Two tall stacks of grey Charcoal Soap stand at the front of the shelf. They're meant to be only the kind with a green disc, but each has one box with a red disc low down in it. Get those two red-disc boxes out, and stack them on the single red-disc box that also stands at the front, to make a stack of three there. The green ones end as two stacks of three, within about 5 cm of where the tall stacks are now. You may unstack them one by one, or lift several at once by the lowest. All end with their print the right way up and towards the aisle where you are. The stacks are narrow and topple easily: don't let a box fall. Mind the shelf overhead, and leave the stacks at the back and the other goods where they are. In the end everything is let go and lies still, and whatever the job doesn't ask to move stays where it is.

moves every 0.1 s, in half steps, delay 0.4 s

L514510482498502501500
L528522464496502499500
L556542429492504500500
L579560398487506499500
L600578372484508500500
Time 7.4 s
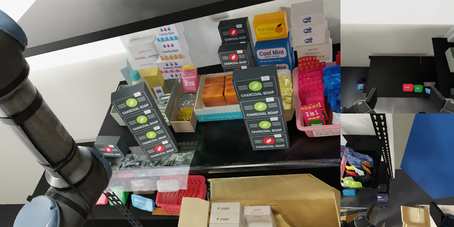C541 R638617368509587548599499484088 L295591447509588546599498485088

L616590351481510499500
L627598340479510499479
L632602335479512499479
L636606335479512499479
L639606339479510499490
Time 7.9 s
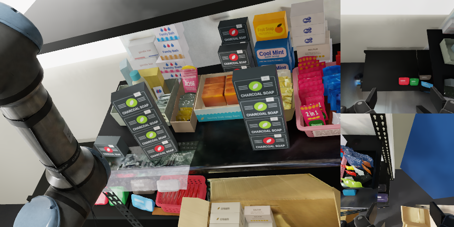C541 R638617368509587548599499484088 L305599433510591541598497482088

L642608348478510502494
L644606358476510502500
L647606370476510502500
L648606378474510505500
L630592397478508504500
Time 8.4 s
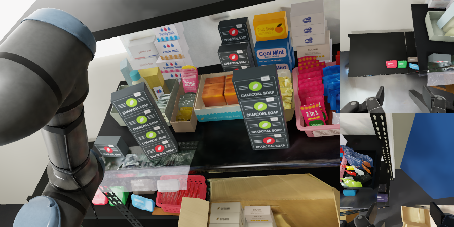C541 R638617368509587548599499484088 L325614408512595530597495477067

L612580414480506503500
L576556443486504502500
L548536464492502500500
L526520481
L512510491
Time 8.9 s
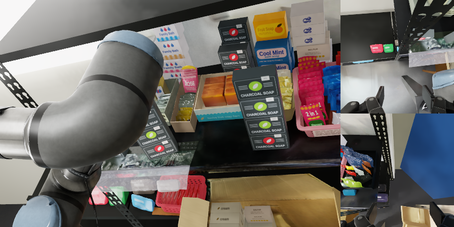C541 R638617368509587548599499484088 L346629390511598518596494473067

L507504494
L503502497
hold
hold
hold
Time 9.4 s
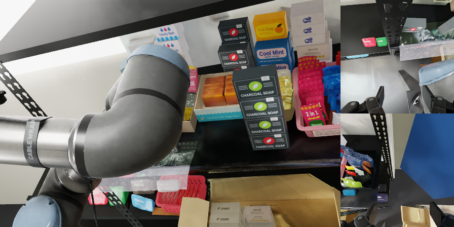C541 R638617368509587548599499484088 L352633386511598514596493472067

hold
R492498477492496502500 L508502498499512502500
R481496453485492504500 L518504497497526505500
R462490413470486506500 L536508495496550509500
R445482380459480509500 L551512490495570514500
R422480361449474510500 L564522500495586514500
R405478352443468511500 L572530508497596513500
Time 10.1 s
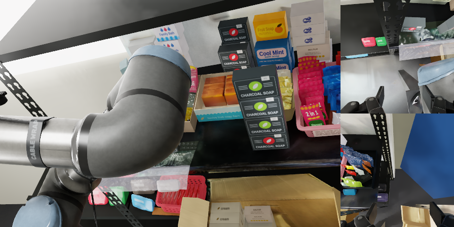C541 R637617367508588547599499485088 L353634385512598513595493470067

R380478354437462511478 L587556522498606509500
R361480359434458509478 L600580535501614504500
R352486372438456508478 L613604542502616499500
R351494382442454507490 L621624544505618495500
R360506401450454505486 L621628542506614492500
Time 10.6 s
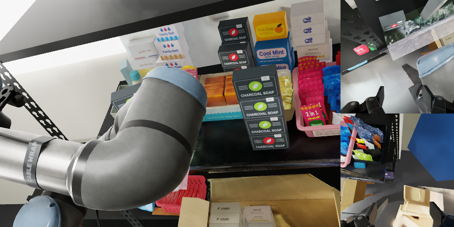C541 R627615348499597525600502498088 L362637385509599507576497435067

R368516415455454504500 L618630539506608490500
R378526439461454502500 L601610531506590490500
R384534461467452501500 L585592525504574491500
R384542485468452498500 L558564516502550493500
R382548507472450495500 L536540511503532495500
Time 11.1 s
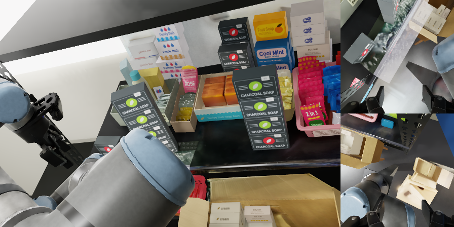C541 R604614331492599493598509520066 L378653392514599502526498403067

R366554532475448490500 L520522505501518498500
R348560551476446486500 L511510503501508498500
R333564565480444480500 L507504502
R323566572484444477500 L502502501
R314568572487444474500
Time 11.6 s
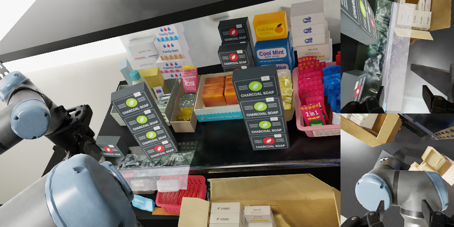C541 R585620329496597475590514542066 L388664395517598499495500400067

R312570571490446472500
R312572571492448471500
R314574570494448470500
R318572569495450472500
R320572571495452474500
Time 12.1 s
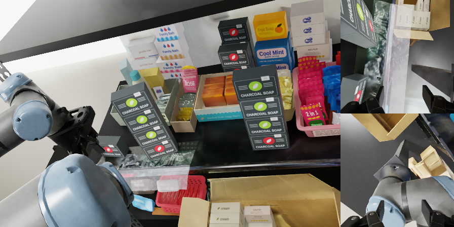C541 R560629340515593467576510565066 L389665395518598499493500400067

R323572572495454474500
R324574576493454475500
R321576583493454475500
R318580588493454475500
R323580589493456475500
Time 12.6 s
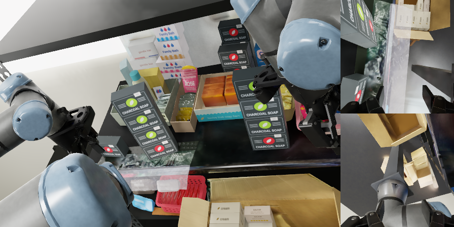C541 R533639350537588471557503582066 L389665395518598499493500400067

R329580589494458477500
R357568577493464481500
R383558564493470483500
R421540544495480489500
R449526528498488492500
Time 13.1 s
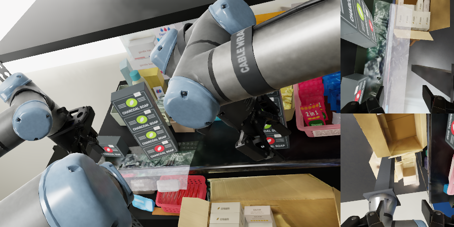C541 R506650363554581479537499593066 L389665395518598499494500400067

R473514515499494496500
R486506508
R493502504
R497500503
hold
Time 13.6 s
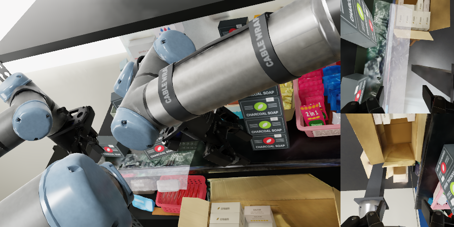C541 R492657371562577484525500597066 L389665395518598499494500400067

hold
hold
hold
hold
R491512515502498506500
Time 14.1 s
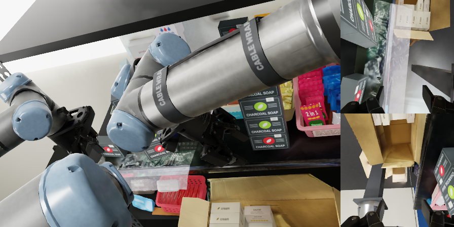C541 R491658371562577484524500597066 L389665395518598499494500400067

R483524529503496512500
R468546558508494521500
R455564580510492528500
R452574600510492530500
R453578610510492530500
R475570623508492521500
R498564631505494511500
R523544624501496498500
R537528616499498488500
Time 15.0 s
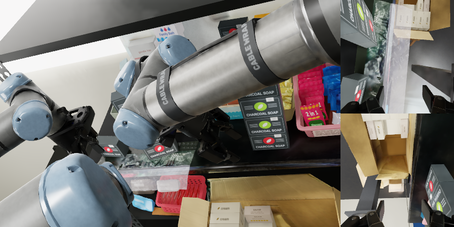C541 R485665382553584490521499598066 L389665395518598499494500400067

R561514583494500477500
R578504554490504472500
R581500526490504472500
R579498508491504473500
R558498499493504481460
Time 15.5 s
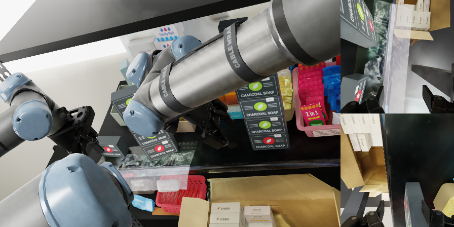C541 R487673400551585492519498598066 L389665395518598499494500400067

R537500498495502489460
R520500499498502494460
R512502499
R506502498499500498460
R504502499499500498460
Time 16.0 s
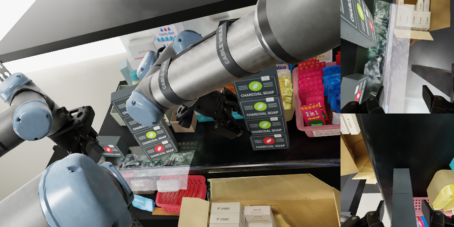C541 R498673403562578488520500598066 L389665395518598499494500400067

R504502499499500498464
R504502499499500498464
R502502499500500500464
hold
hold
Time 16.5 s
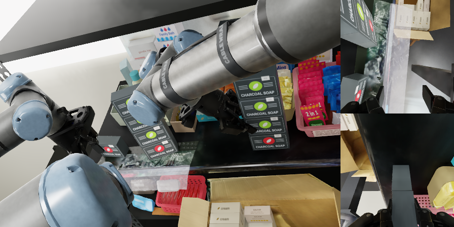C541 R499673403563577487520500598037 L389665395518598499494500400067

R500494494
R499486490
R496486476500498500490
R492486461500496500490
R491488451
R493492442500494500490
R497492428500492500490
R501490419500490500490
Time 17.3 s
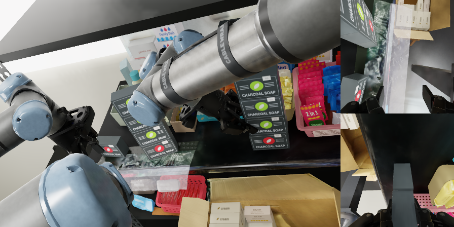C541 R499672401563577487520500598037 L389665395518598499494500400067

R511488394501486502490 L521504492499502502500
R519488371501484502490 L541510483
R526488350501482502490 L581520464499504502500
R533490338501480502490 L615528449499506502500
R537492329500480500490 L645534439499506502500
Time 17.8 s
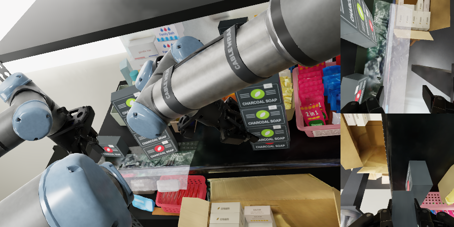C541 R499671391564576490516500599037 L389665395518598499493500400067

R541492326500480500490 L666536433499508502500
R542494323500480500490 L684536445498510501500
R544494323498480501490 L698536458498510499500
R542496330499480502490 L708536474498510499500
R540496338499480502490 L717536484499510496500
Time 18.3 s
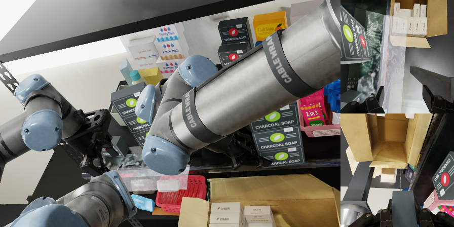C541 R503669368564576496506499600037 L404669389517599498491499400067

R532498365501484502490 L724536494499510498500
R526498389500486500490 L727538498499510498500
R519498425500490500490 L728542501501508498500
R512498451500494500490 L730546501502508499500
R505498474 L716546503504506499500
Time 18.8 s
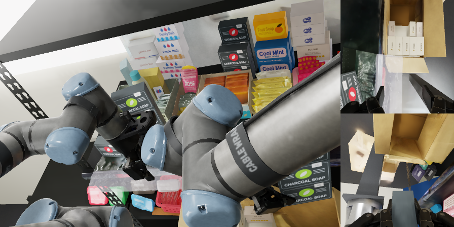C541 R509668342564577503496500600037 L434674385517598496486498401067

R503500487 L703544502504506499500
R500500494 L668538501
R501500496 L639532500
L593522500
L558512499
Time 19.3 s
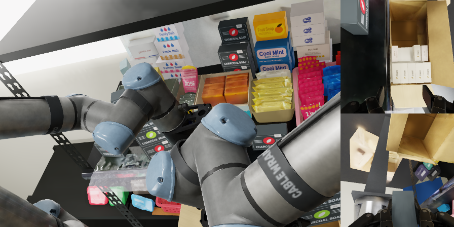C541 R511668333564576506492499600037 L467680386517598495481499402067

L531506500
L516502500
L509500502
L504500501
hold
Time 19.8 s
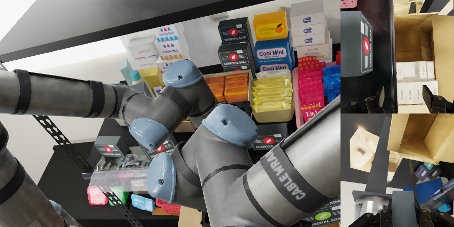C541 R512668333564577506492500600037 L484684386518598496480500402067

hold
hold
hold
L492484508504498499500
L484470517506498498500
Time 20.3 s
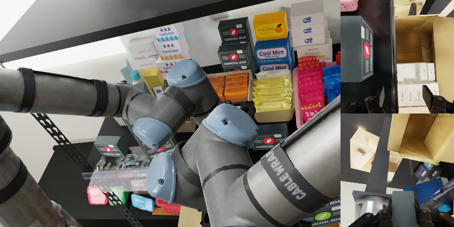C541 R512668333564577506492500600037 L485684386518598496480500402067

L485450531510496497500
L488438540511496495500
L515434550514496492500
L546434556516496490500
L582448559515498488500
L612464561513500488500
L621482551510500491500
L621494542505502495500
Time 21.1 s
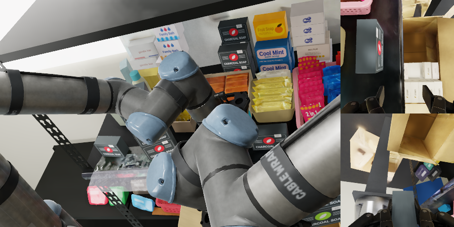C541 R512668333564577506492500600037 L485676391520598502482506402067

L610520531498502501500
L596544520491502505500
L579568510484502510500
L563586502481502513500
L547584498483502513500
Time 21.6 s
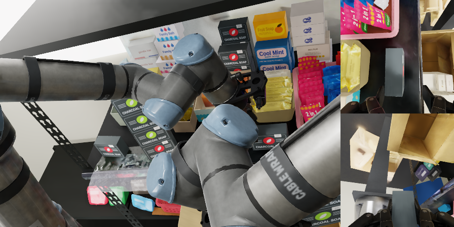C541 R512668333564577506492500600037 L501672399525597508483512402067

L534576495484502510500
L519556495487502507460
L512536497493502504460
L505520497495502503460
L501510498
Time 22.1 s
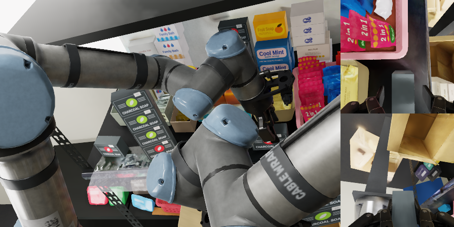C541 R512668333564577506492500600037 L511682400520598500481504402067

L501506498498500501460
L499504498500500500464
L499504498500500500464
L499504498500500500464
hold
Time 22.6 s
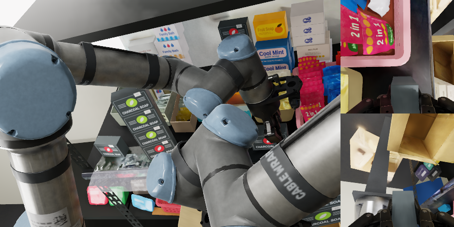C541 R512668333564577506492500600037 L513686400518598497480500402037

L498504499
L498502499
L498502499
L498502499
L498502499
L498504499
L493492496
L490482492
L466468480
L446454469500502500490
L406444459
L372436453500506500490
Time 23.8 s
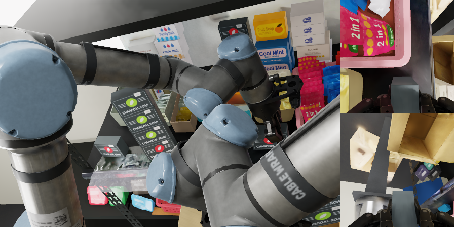C541 R512668333564577506492500600037 L513686400518598497480500402037

L333438455500508500490
L305444459500508500490
L287454463500508500490
L280464467500508500490
L281470469500508500490
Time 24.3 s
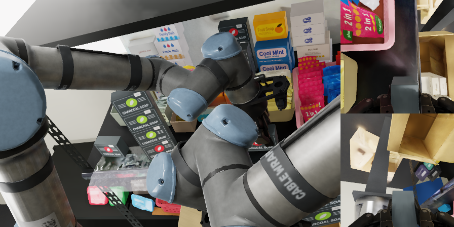C541 R512668333564577506492500600037 L501678395518598496479500402037

L281476471500508500490
R497506521 L279480470500508500490
R494512541499502498490 L276484468500506500490
R492526579 L272488469500506500490
R488536609499506496490 L270490468
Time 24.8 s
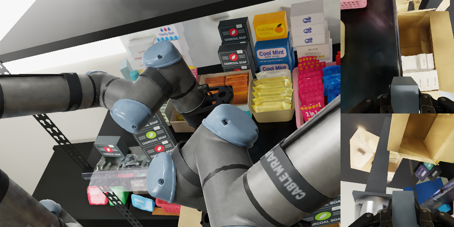C541 R512668333564577506492500600037 L469671390517598496474500403037

R487546638501506496490 L274494473
R486552657501508496490 L277496479500504500490
R487556669500508494490 L282496496
R487558677500508494490 L283494510
R488556673500508494490 L291492523
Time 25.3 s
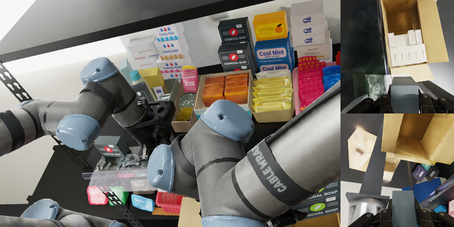C541 R510671343565576505493500600037 L434668387517598495471500404037

R490554666500508494490 L295488532
R492546641501506496490 L327488527
R494538617501504496490 L355486524
R496528580 L401490516
R499518550 L438494508
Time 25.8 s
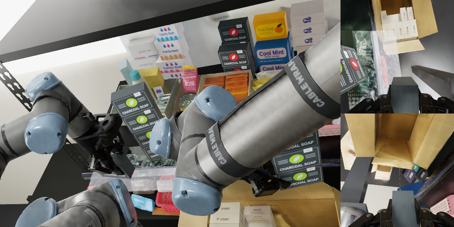C541 R508679368567574502497500600037 L401667389517598495470500405037

R499510527 L466498505
R500506515 L484498502
R500502506 L492500500
L496500501
hold
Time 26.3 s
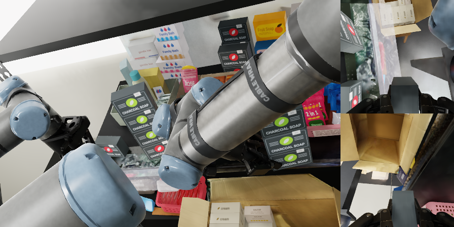C541 R507684381569573501499499600037 L384666392517598495470500405037

hold
hold
hold
R483500505498508501490
R464498512498516501490
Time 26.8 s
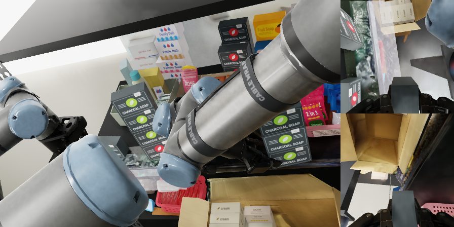C541 R507684382569573501499499600037 L383666392517598495470500405037

R445502527498522501490
R434506540500526500490
R440508555500516500490
R452510567500506500490
R473508576499494498490
R491504581499486498490
R505506579499484498490
R514508575500482500490
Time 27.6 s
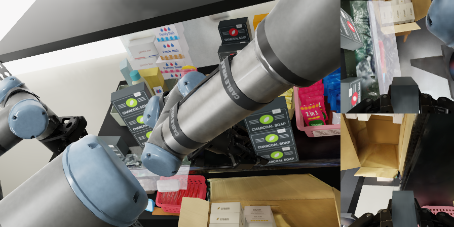C541 R499685388568573494509500600037 L383666392517598495470500405037

R515516556500486500490
R513522540500490500490
R509520525500494500530
R506516513500498500530
R504510507500498500530
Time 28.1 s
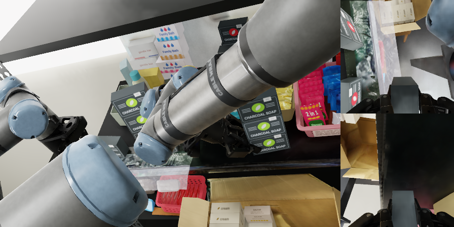C541 R498686399569572499502500600037 L383666392517598495470500405037

R503506503500500500530
R502504501499500498529
R502504499499500498513
R502502499
hold
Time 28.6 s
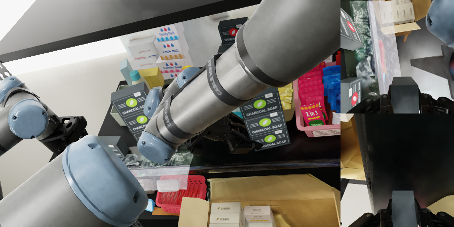C541 R499688402569573501499500600053 L383666392517598495470500405037

hold
hold
hold
R475496500502498514500
R452494500501498529500
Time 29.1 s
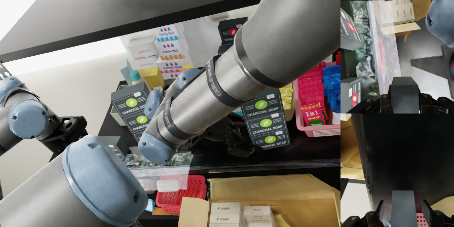C541 R499688402569572500499500600066 L383666392517598495470500405037

R423486500499496552500
R403478501498496571500
R383462504495496590500
R372448509495496605500
R360430512494494616500
R351416517493494622500
R344400519493492628500
R339388518493492630500
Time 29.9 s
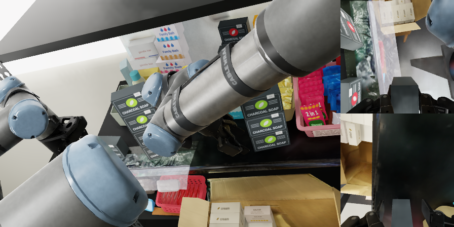C541 R486686403542591500498500600066 L383666392517598495470500405037

R347376518494490626500
R357366515495490619500
R385376512496492600500
R409388510497492582500
R443422505498494554500
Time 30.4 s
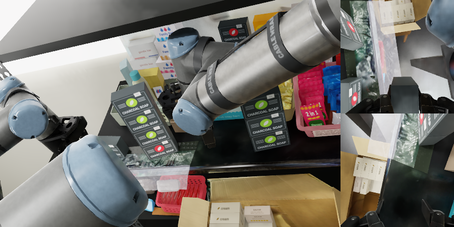C541 R462674405478598496495503600066 L383666392517598495470500405037

R468450502498496532500
R485474500500498516500
R494488500500500508500
R498496499
hold
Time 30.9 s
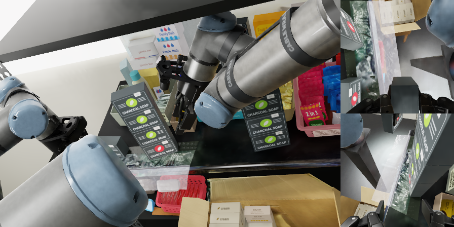C541 R447658407439579493490501600066 L383666392517598495470500405037

hold
hold
hold
hold
hold
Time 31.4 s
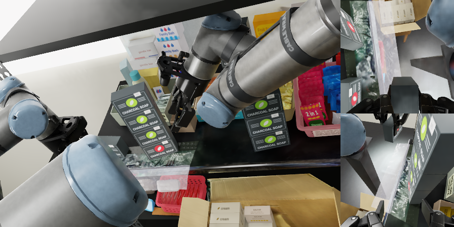C541 R446656407436576493490500600066 L383666392517598495470500405037

R496502518
R493504535499500498500
R485504554499502498500
R479502568
R471500562
R464500553
R449498534
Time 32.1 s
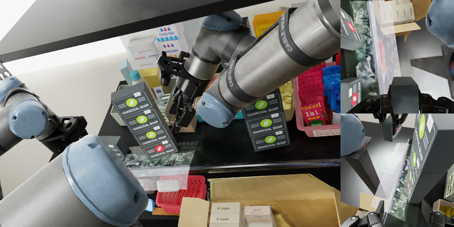C541 R446657409436577493490501600066 L383666392517598495470500405037

R437498519
R434496509
R436496500
R452496498501500502460
R467496499501500502460
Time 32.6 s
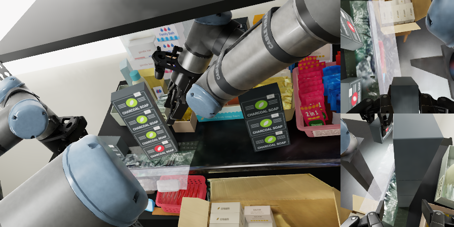C541 R441657417436577493491501600066 L383666392517598495470500405037

R479498499501500502460
R488498501
R494498502500498500460
R496498501500498500460
R498498501500498500464
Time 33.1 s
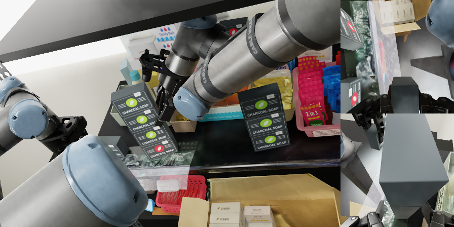C541 R433657417436576493491501600058 L383666392517598495470500405037

R498498501500500500464
R500498500500500500464
hold
hold
hold
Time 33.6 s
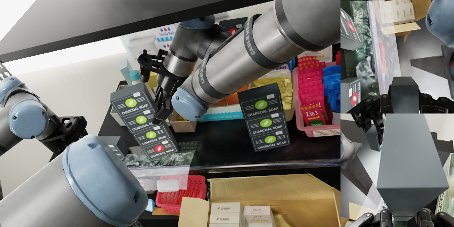C541 R433657417436576493491501600037 L383666392517598495470500405037

R505492495500502500490
R507484488500504500490
R516484475500508500490
R521488463500512500490
R526494458502516499490
R527500455502518499490
R527502455502518499490
R526504458501518502490
R527504460501520502490
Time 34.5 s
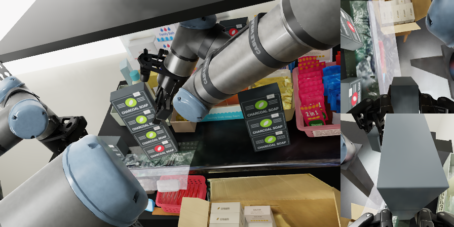C541 R434655414436577495494501600037 L383666392517598495470500405037

R525504460501522502490
R527504460500526500490
R528504457500530500490
R532508456500538500490
R534512456500544500490
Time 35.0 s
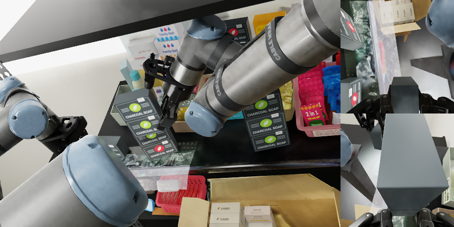C541 R438656408436576502504501600037 L383666392517598495470500405037

R540520454500552500490
R542526454501558502490
R547534452501564502490
R550538454501570502490
R554542461501576502490
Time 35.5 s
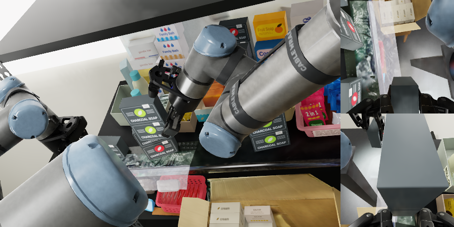C541 R443657401437577514523501597037 L383666392517598495470500405037

R556546469502582501490
R558552486502590501490
R561558502502596501490
R562564517502600501490
R565568526502602501490
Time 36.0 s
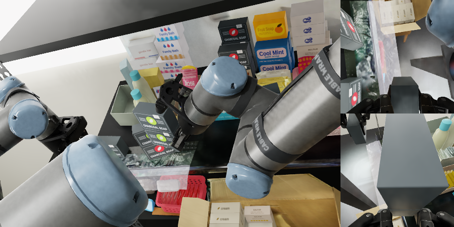C541 R449663394446577535556501583037 L383666392517598495470500405037

R566572530502602501490
R568574531504600499490
R564570529504594501490
R561568527504590499490
R553556521504576499490
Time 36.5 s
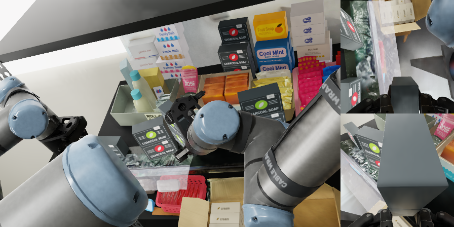C541 R459673396471577557589501545037 L383666392517598495470500405037

R544548517502562499490
R530532511502542499490
R520520507502526499490
R512510505502514499490
R507506502502508499490
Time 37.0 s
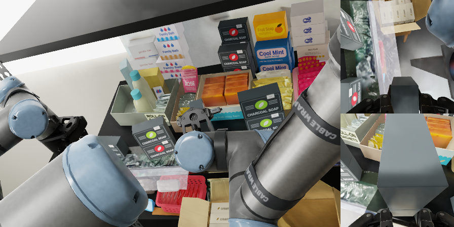C541 R467683400500576565600500500037 L383666392517598495470500405037

R502502501
R502502501
hold
hold
hold
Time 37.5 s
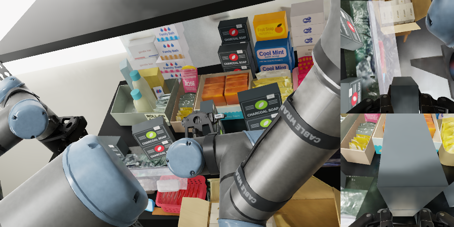C541 R470685400507576565599500489037 L383666392517598495470500405037

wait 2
R516502498 L513504511
R534506495 L529508523
R540512494 L548512547
R542514493 L562514568
R532520496 L559510584
R522526496 L554508593
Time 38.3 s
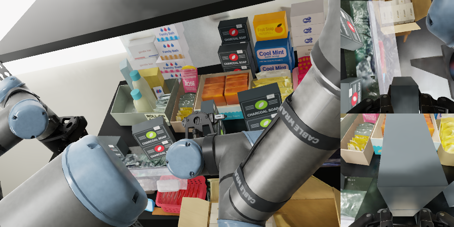C541 R471686401508575565599500488037 L384666392517598495470500405037

R512520499500500500530 L540506595
R508518498500500500530 L527504594
R504510499500500500530 L513502590
R502506499500500500530 L504502584
R502504499500500500529 L496500578
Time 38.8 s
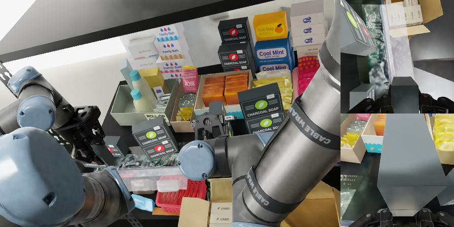C541 R475688400507575565599500488037 L391668403517598495470500405037

R502502499500500500512 L490500573
L485500568
L480502565
L483508552
L486514539
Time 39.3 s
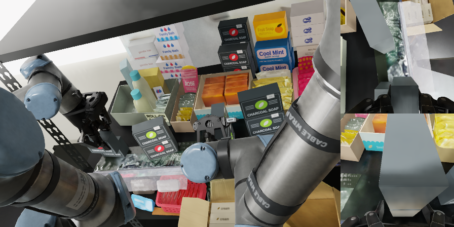C541 R476689400507575565599500488066 L393668416517598495470500405037

L490512525500500500530
L494510516500500500530
L496506509500500500530
L498502507500500500530
L497500505500500500521
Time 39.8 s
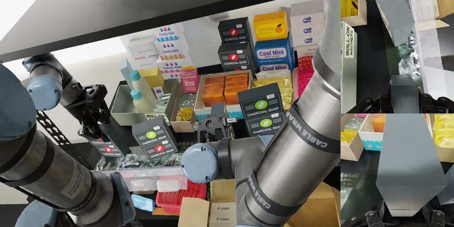C541 R476689400507575565599500488066 L390669424517598495470500405037

L499500502500500500507
hold
hold
hold
R498496478498490499500 L523496494503500495500
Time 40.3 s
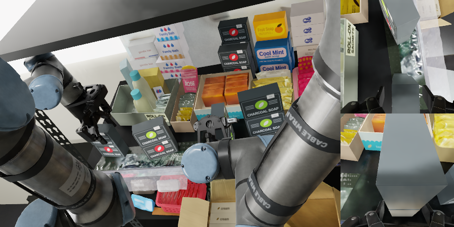C541 R476689400507575565599500488066 L390670425517598495470500405066

R494490456493482496500 L546492488508498490500
R488484431487468491500 L575490480514498482500
R479480414482456488500 L601492473520496474500
R455472415479442485500 L601494475525494471500
R431466419477430483500 L595498477531492469500
R399458438474416482500 L560490478533490475500
R376452452474406482500 L528480480532488481500
R363448476475402484500 L498468461525488491500
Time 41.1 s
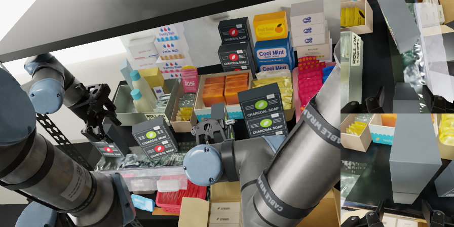C541 R474687391501579562600496503066 L399669423525597501472509405067

R363446497477398483500 L479458444516490500500
R385448526478400487500 L472470417500494508500
R406452550480400487500 L468486395487498514500
R434454580481398491500 L449510385470500520500
R456456601479396491500 L431526382462502527500
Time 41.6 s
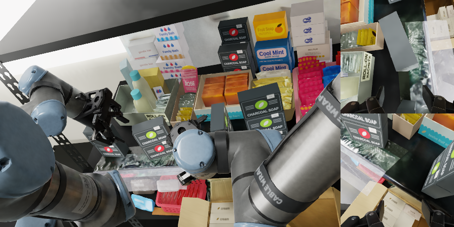C541 R458681384484587547588491547066 L405665419534592518478526406067

R474460611480398495500 L423532398460502527500
R487462615481400497500 L420530416463500524500
R496470600485416498500 L441520441474500517500
R500476585487430499500 L461514463482500511500
R501484558492454500500 L478508479489500507500
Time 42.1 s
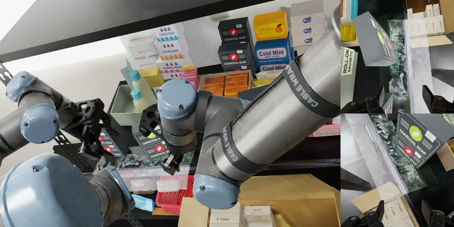C541 R446674393471593524550494586066 L397665404525597507477513404067

R501490535494472502500 L489504490495500503500
R501496518496484501500 L495502495
R501500510498492501500
R500502506
R501502504
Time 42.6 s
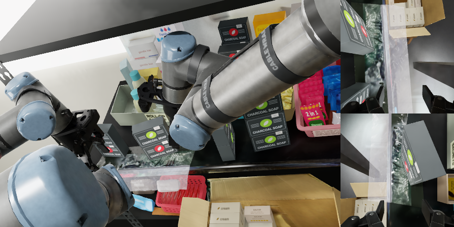C541 R445670406466594505515500599066 L390668397517598497477501403067

hold
hold
hold
hold
hold
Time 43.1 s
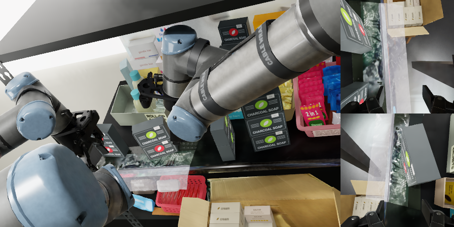C541 R446669407466594503512501599066 L389668396517598496477500403067

R498502515501496498500
R498504532501492496500
R493508552502486493500
R488508565502480493500
R477506560501478496500
R465502549499476498500
R447496533499478502500
R432492518499478504500
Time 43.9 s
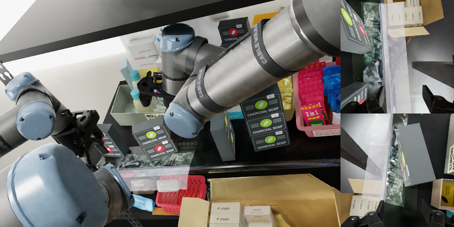C541 R445670412468595503508500600066 L390668396517598496477500403067

R431492506497482505500
R435492499500484506500
R453494496499488504460
R470496496499492502460
R482498496501494502460
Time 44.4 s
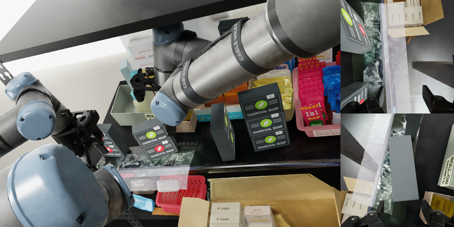C541 R438670418468595499496500600066 L389668396517598496477500403067

R491498498
R496500499500498500460
R498500499500500500460
R498500499500500500464
R498500499500500500464
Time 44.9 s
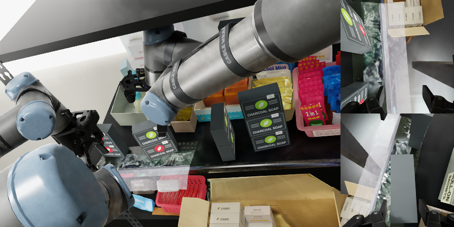C541 R433669417466594497491500600041 L389668396517598496477500403067

R500500500500500500464
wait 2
R504492493
R507486486
R511488472
R516490459
R519498454
R519502454
R523506448
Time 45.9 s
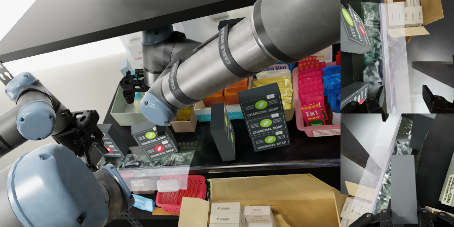C541 R433669416466594496491501600037 L389668396517598496477500403067

R529508445
R548506423500504500490
R565506404500506500490
R590498381500512500490 L506504498501498510500
R611492367500514500490 L511506495501496520500
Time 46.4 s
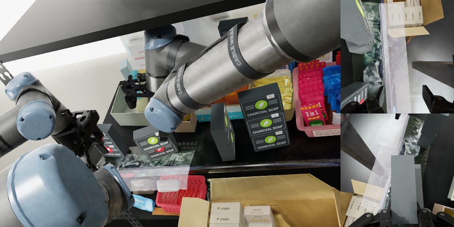C541 R435669409466594496491501600037 L389668396517598496477500403067

R629474364501516502490 L520512497503492541500
R641460367501516502490 L527516499505490557500
R653444383501516502490 L530516511507486573500
R663434397500516500490 L533514524508484583500
R666428415500516500490 L539512537513482594500
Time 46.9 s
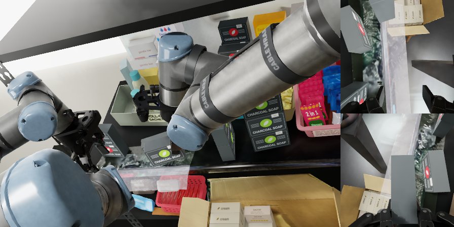C541 R447669393466594498496501600037 L390668396512599496478499403067

R669428426500516500490 L542510551517482601500
R646438442500514500490 L547510554521484602500
R623450455500512500490 L550510555523486602500
R585468469500508500490 L544510548521490586500
R553480482 L540508541519492572500
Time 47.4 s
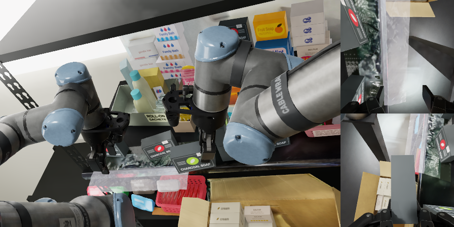C541 R470659376466594501504501600037 L394671398471596496488492401067

R530490490 L529506530515496548500
R515496496 L520504520510498530500
R508498498 L511502511506500515500
R504500499 L508500506504500507500
L505498503
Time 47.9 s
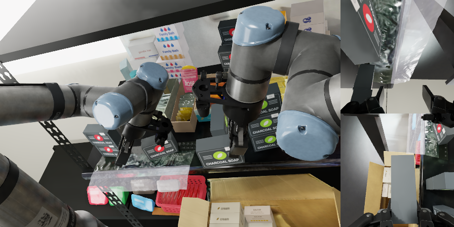C541 R485653371465594502509501600037 L400673404432573500497498400067

hold
hold
hold
hold
hold
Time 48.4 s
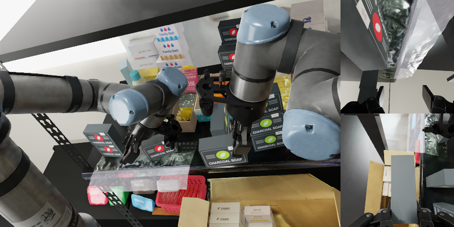C541 R486653371466594502509501600037 L401673406427568502498500400067

hold
L508496514
L516490529502500499500
L530490544504502501500
L541492553
L551504553504502501500
L558516549
L562538537500500500500
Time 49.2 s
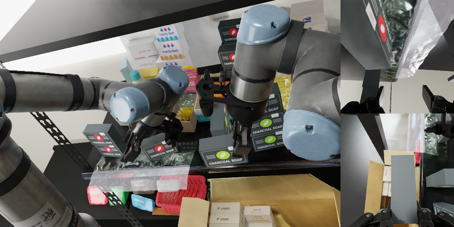C541 R486653371466594502509501600037 L403672408427568502498501400067

L561556525498498499500
L552560515496496499500
L544558509494496500500
L530544504496496501460
L519530503496498501460
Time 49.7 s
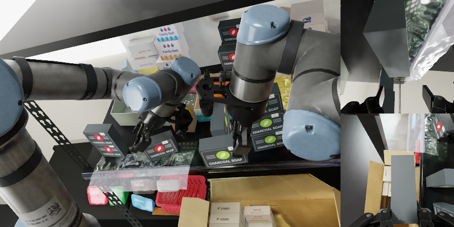C541 R486653371466594502509501600037 L411674415427568504497502400067

L511518501498498501460
L504510501
L502504499500500500460
L502502499500500500464
L502502499500500500464
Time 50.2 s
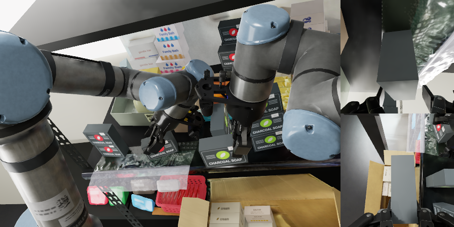C541 R486653371466594502509501600037 L416681416427568501499500400051

L500502500500500500464
L499492498
L497482497
L482464486500504500490
L465444478500510500490
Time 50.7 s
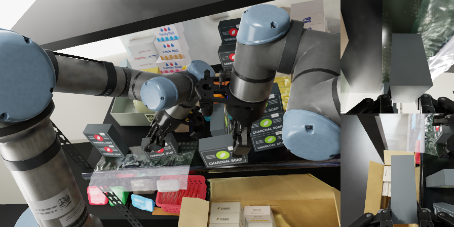C541 R486653371466594502509501600037 L416681416426568501499500400037

L435418466500516500490
L410396456500522500490
L388382451500526500490
L373372449500530500490
R480508510500502500490 L359378461500530500490
R460514521500506500490 L348386474500530500490
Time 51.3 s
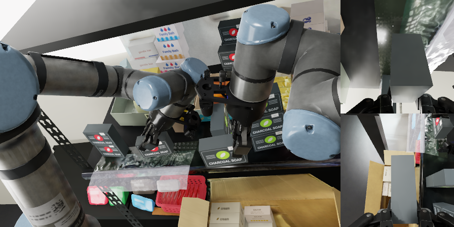C541 R486653371466594502509501600037 L411673413427568504494500400037

R420528540500512500490 L346398487500526500490
R387538557502516499490 L346408497501524502490
R360550572502520499490 L370426501501520502490
R344558583502522499490 L393440502501516502490
R351570593500524500490 L426460501501510502490
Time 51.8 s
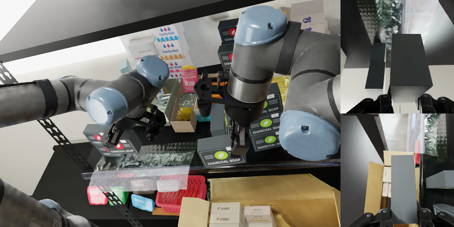C541 R483654372466594503511501599037 L391655408429569515479500402037

R366580602500524500490 L454476500501506502490
R390594614500524500490 L475486498
R411604623500524500490 L487494499
R432596611500522500490 L493498498
R449584596500518500490 L496500499
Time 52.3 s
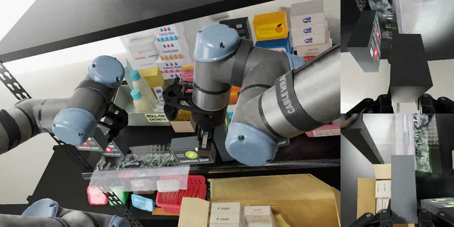C541 R462662383466594507521501598037 L375645409430568522470500404037

R468560566500512500490
R480538543500508500490
R490522523
R495512514
R498506507
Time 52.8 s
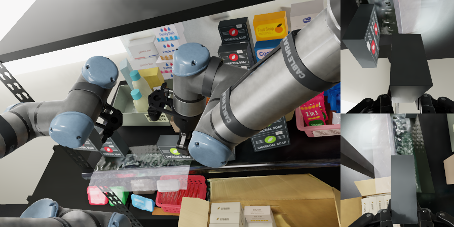C541 R450675399467594510532501595037 L373645409430568522470500405037

R499504504
hold
hold
hold
hold
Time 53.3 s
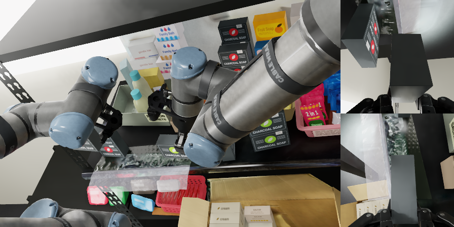C541 R449678402467594511533501594037 L373645408430568522470500405037

hold
R489506507 L501502518
R479514516 L500506539
R471522522 L501508566
R466526528501500502490 L498510587
R456524528 L499510591499498498490
R449520528 L499508591
R449518526 L500506585
R452520521 L500506579
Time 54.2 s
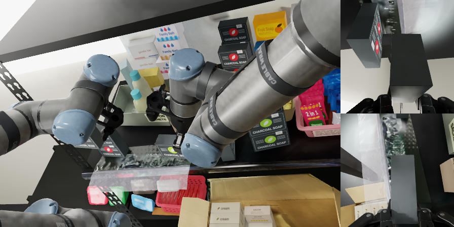C541 R446680404468594511534501594037 L374646414430568522470500405037

R465524516 L500512562
R477528508 L500518546
R486522504501500502530 L499516527500500500530
R492516502501500502530 L498512515500500500530
R496508499501500502530 L498506509500500500530
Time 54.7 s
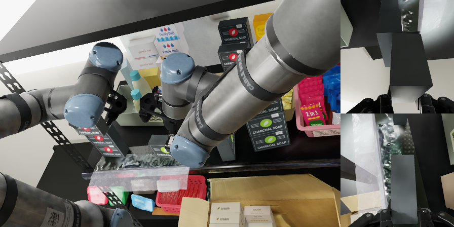C541 R439683408467594511534501594037 L374647426430568521471500404037

R498506499500500500530 L499504504500500500530
R499504498500500500529 L499502502500500500521
R501504498500500500513 L499500502500500500506
hold
hold
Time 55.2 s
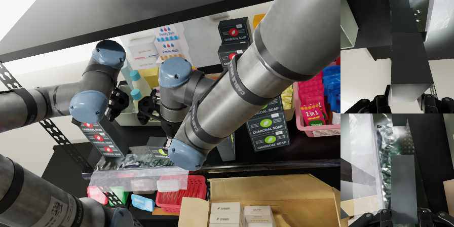C541 R438685409466593512534500594053 L374649430430568521471500404060

hold
hold
hold
hold
R521498492501510498500 L498478501509502510500
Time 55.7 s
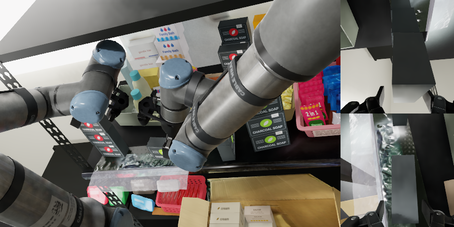C541 R438686409466593512534501594066 L373649430430568521471500404067

R543496484502520493500 L494458502517506518500
R555496473506536492500 L494436508528512526500
R559494466510546491500 L497422511535516530500
R541498452515562494500 L502420506537520523500
R520498443518572497500 L506424500538522517500
R503500433521582503500 L516432473528522505500
R493502425525590508500 L522440451520520497500
R509504425528594511500 L520460418501514489500
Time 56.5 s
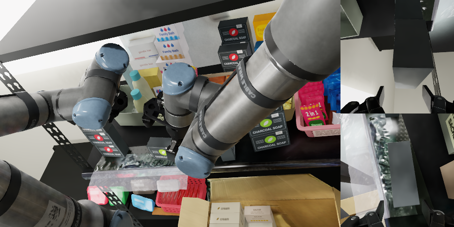C541 R444686405472594519548496588066 L373641432425557533465508407067

R526506427529596517500 L517478394486510485500
R551506437530598521500 L511500371469504483500
R570506446531598523500 L506512351459500484500
R583508461531594525500 L502516361459498486500
R590508474531592525500 L500516376463496487500
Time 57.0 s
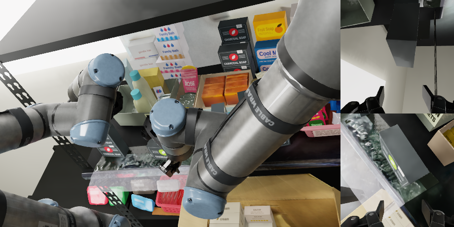C541 R445687395485590540582489557066 L375632425429553546456517412067

R584508490529578523500 L499512411473498493500
R577506500526566520500 L499508442484498494500
R553502506518546514500 L499504467491498496500
R535500505513528509500 L500502484
R518500504507516504500 L500500492
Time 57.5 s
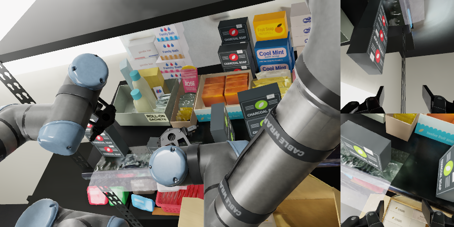C541 R457689388500581558599494508066 L376633406433566534457503410067

R509498502503508503500
R504498501
hold
hold
hold
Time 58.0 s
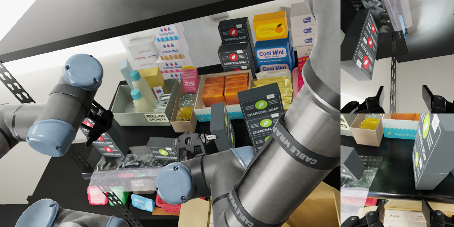C541 R463689389507577564599500489066 L376634402434569531458500409067

hold
hold
hold
hold
R518498497
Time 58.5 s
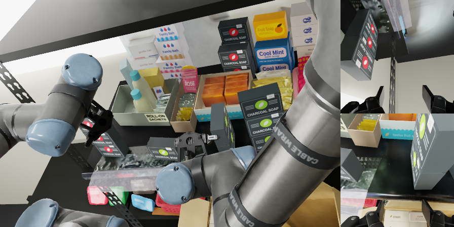C541 R464689389507577564599501488066 L376634402434569531458500409067

R534494497
R554490502498500499500
R569488509
R562490517
R554492523
R537498540
R525504553
R518506559502502501500
R514510560
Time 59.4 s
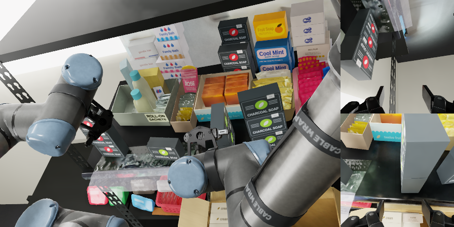C541 R472687390507577563599500488066 L376634402434569531458500409067

R508508545502502499460
R504506532502500499460
R501502518502500499460
R499502511
R499500504500500500460
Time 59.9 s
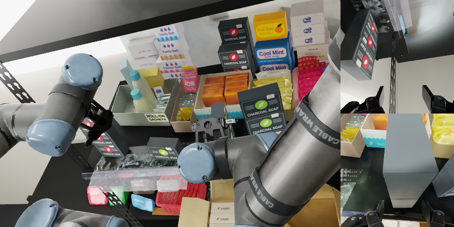C541 R476688398508577563599500488066 L376634402434569530458500409067

R499500502500500500460
R498500501500500500464
R498500501500500500464
R498500499500500500464
hold
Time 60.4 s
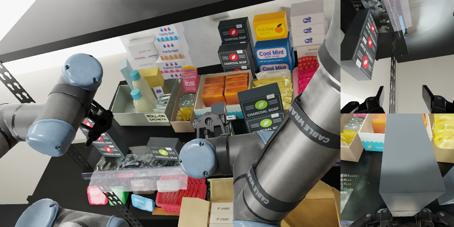C541 R476688400508577564599500488037 L376634402434569530458500409067

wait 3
R499490498
R497482497500498500490
R483468484500486500490
R469456471501474502490
R444450447501454502490
R424448425501436502490
R403446406502420501490
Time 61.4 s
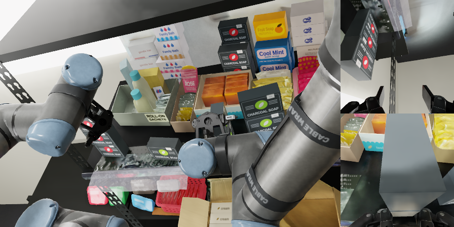C541 R475687400508577564599500488037 L376634402434569530458500409067

R390448391502410499490
R382448397502408499490
R375450405502408501490
R364452433502408501490
R354452456502408501490
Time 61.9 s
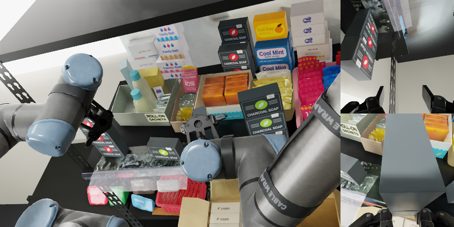C541 R465680390488577563598501518037 L376634402434569530458500409067

R351454478502412501490
R353456493502416501490
R374464502502428501490
R394470505501438502490
R427478507501458502490
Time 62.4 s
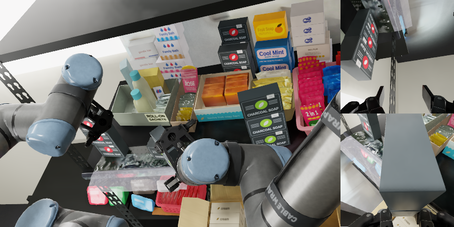C541 R445673378460577551579500562037 L376634402434569530458500409067

R454486506501474502490
R476492504501486502490
R488496503501494502490
R494498502
R497498503
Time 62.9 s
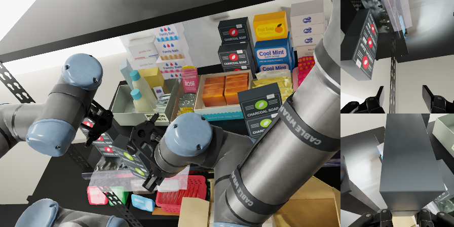C541 R428669378446576535555501584037 L376634402434569530458500409067

hold
hold
hold
hold
hold
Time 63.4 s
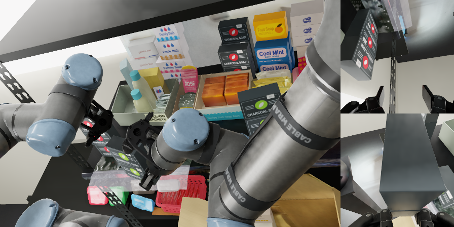C541 R427668378444576534553501585037 L376634402434569530458500409067

hold
R507500517500496500490
R514500536500492500490
R524498568500486500490
R533498593500480500490
R541498613500478500490
R546498626500474500490
R545500623500476500490
R543500617500476500490
R536506598500480500490
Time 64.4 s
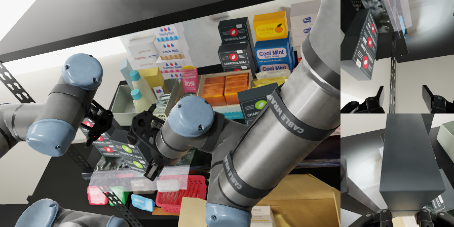C541 R430668387442576530547501588037 L376634402434569530458500409067

R532512581500484500490
R521520556500488500490
R514528536500492500490
R507524519500496500530
R505518509501498502530
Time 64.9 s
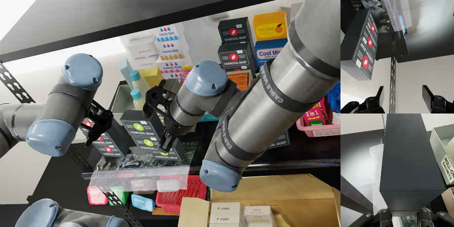C541 R436668405439576523537501593037 L376634402434569530458500409067

R501510504501498502530
R501506502500498500530
R502504499500498500529
R502504499500500500512
hold
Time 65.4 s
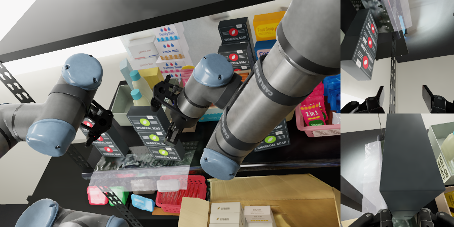C541 R438671409438576522534501594037 L376634402434569530458500409067

hold
hold
hold
hold
hold
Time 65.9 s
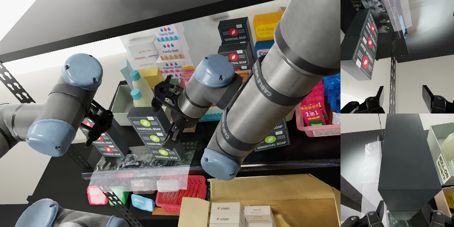C541 R438672409438575521533501594066 L376634402434569530458500409067

R517498493
R536496486499500498500
R550492476
R560488469
R559484451
R555480436
R553476411
R553472395
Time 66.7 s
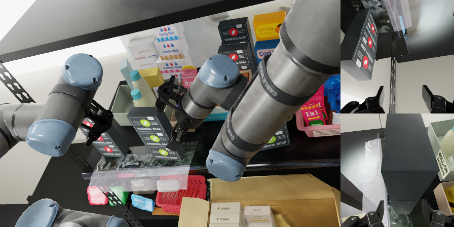C541 R442672407438576521534501594066 L376634402434569530458500409067

R546474401
R540476411
R529484438
R518488460
R509492479
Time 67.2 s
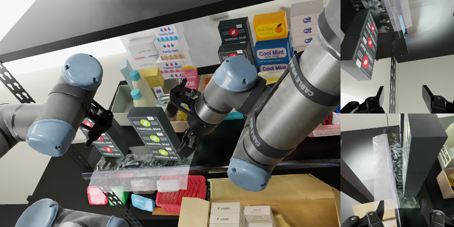C541 R451669395439576521534501594066 L376634402434569530458500409067

R504494491
R501496496
hold
hold
hold
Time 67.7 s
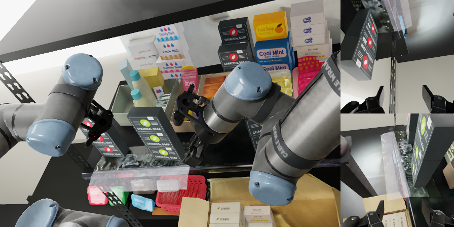C541 R454667388439576521534501594066 L376634402434569530458500409067

hold
hold
hold
hold
hold
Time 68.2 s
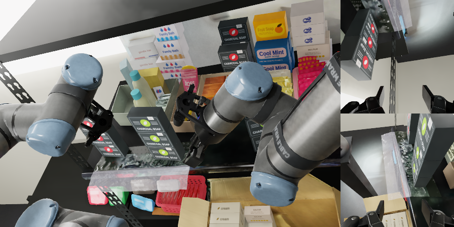C541 R454667387438576521534501594066 L376634402434569530458500409067

hold
hold
hold
hold
hold
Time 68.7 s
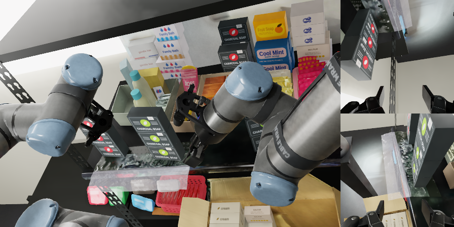C541 R454667387438576521534501594066 L376634402434569530458500409067

hold
hold
hold
hold
hold
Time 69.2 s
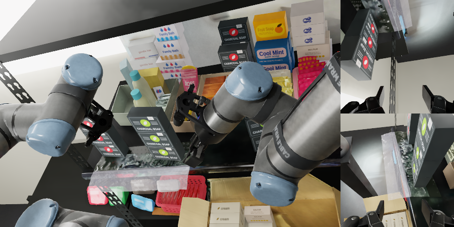C541 R454667387438576521534501594066 L376634402434569530458500409067

done
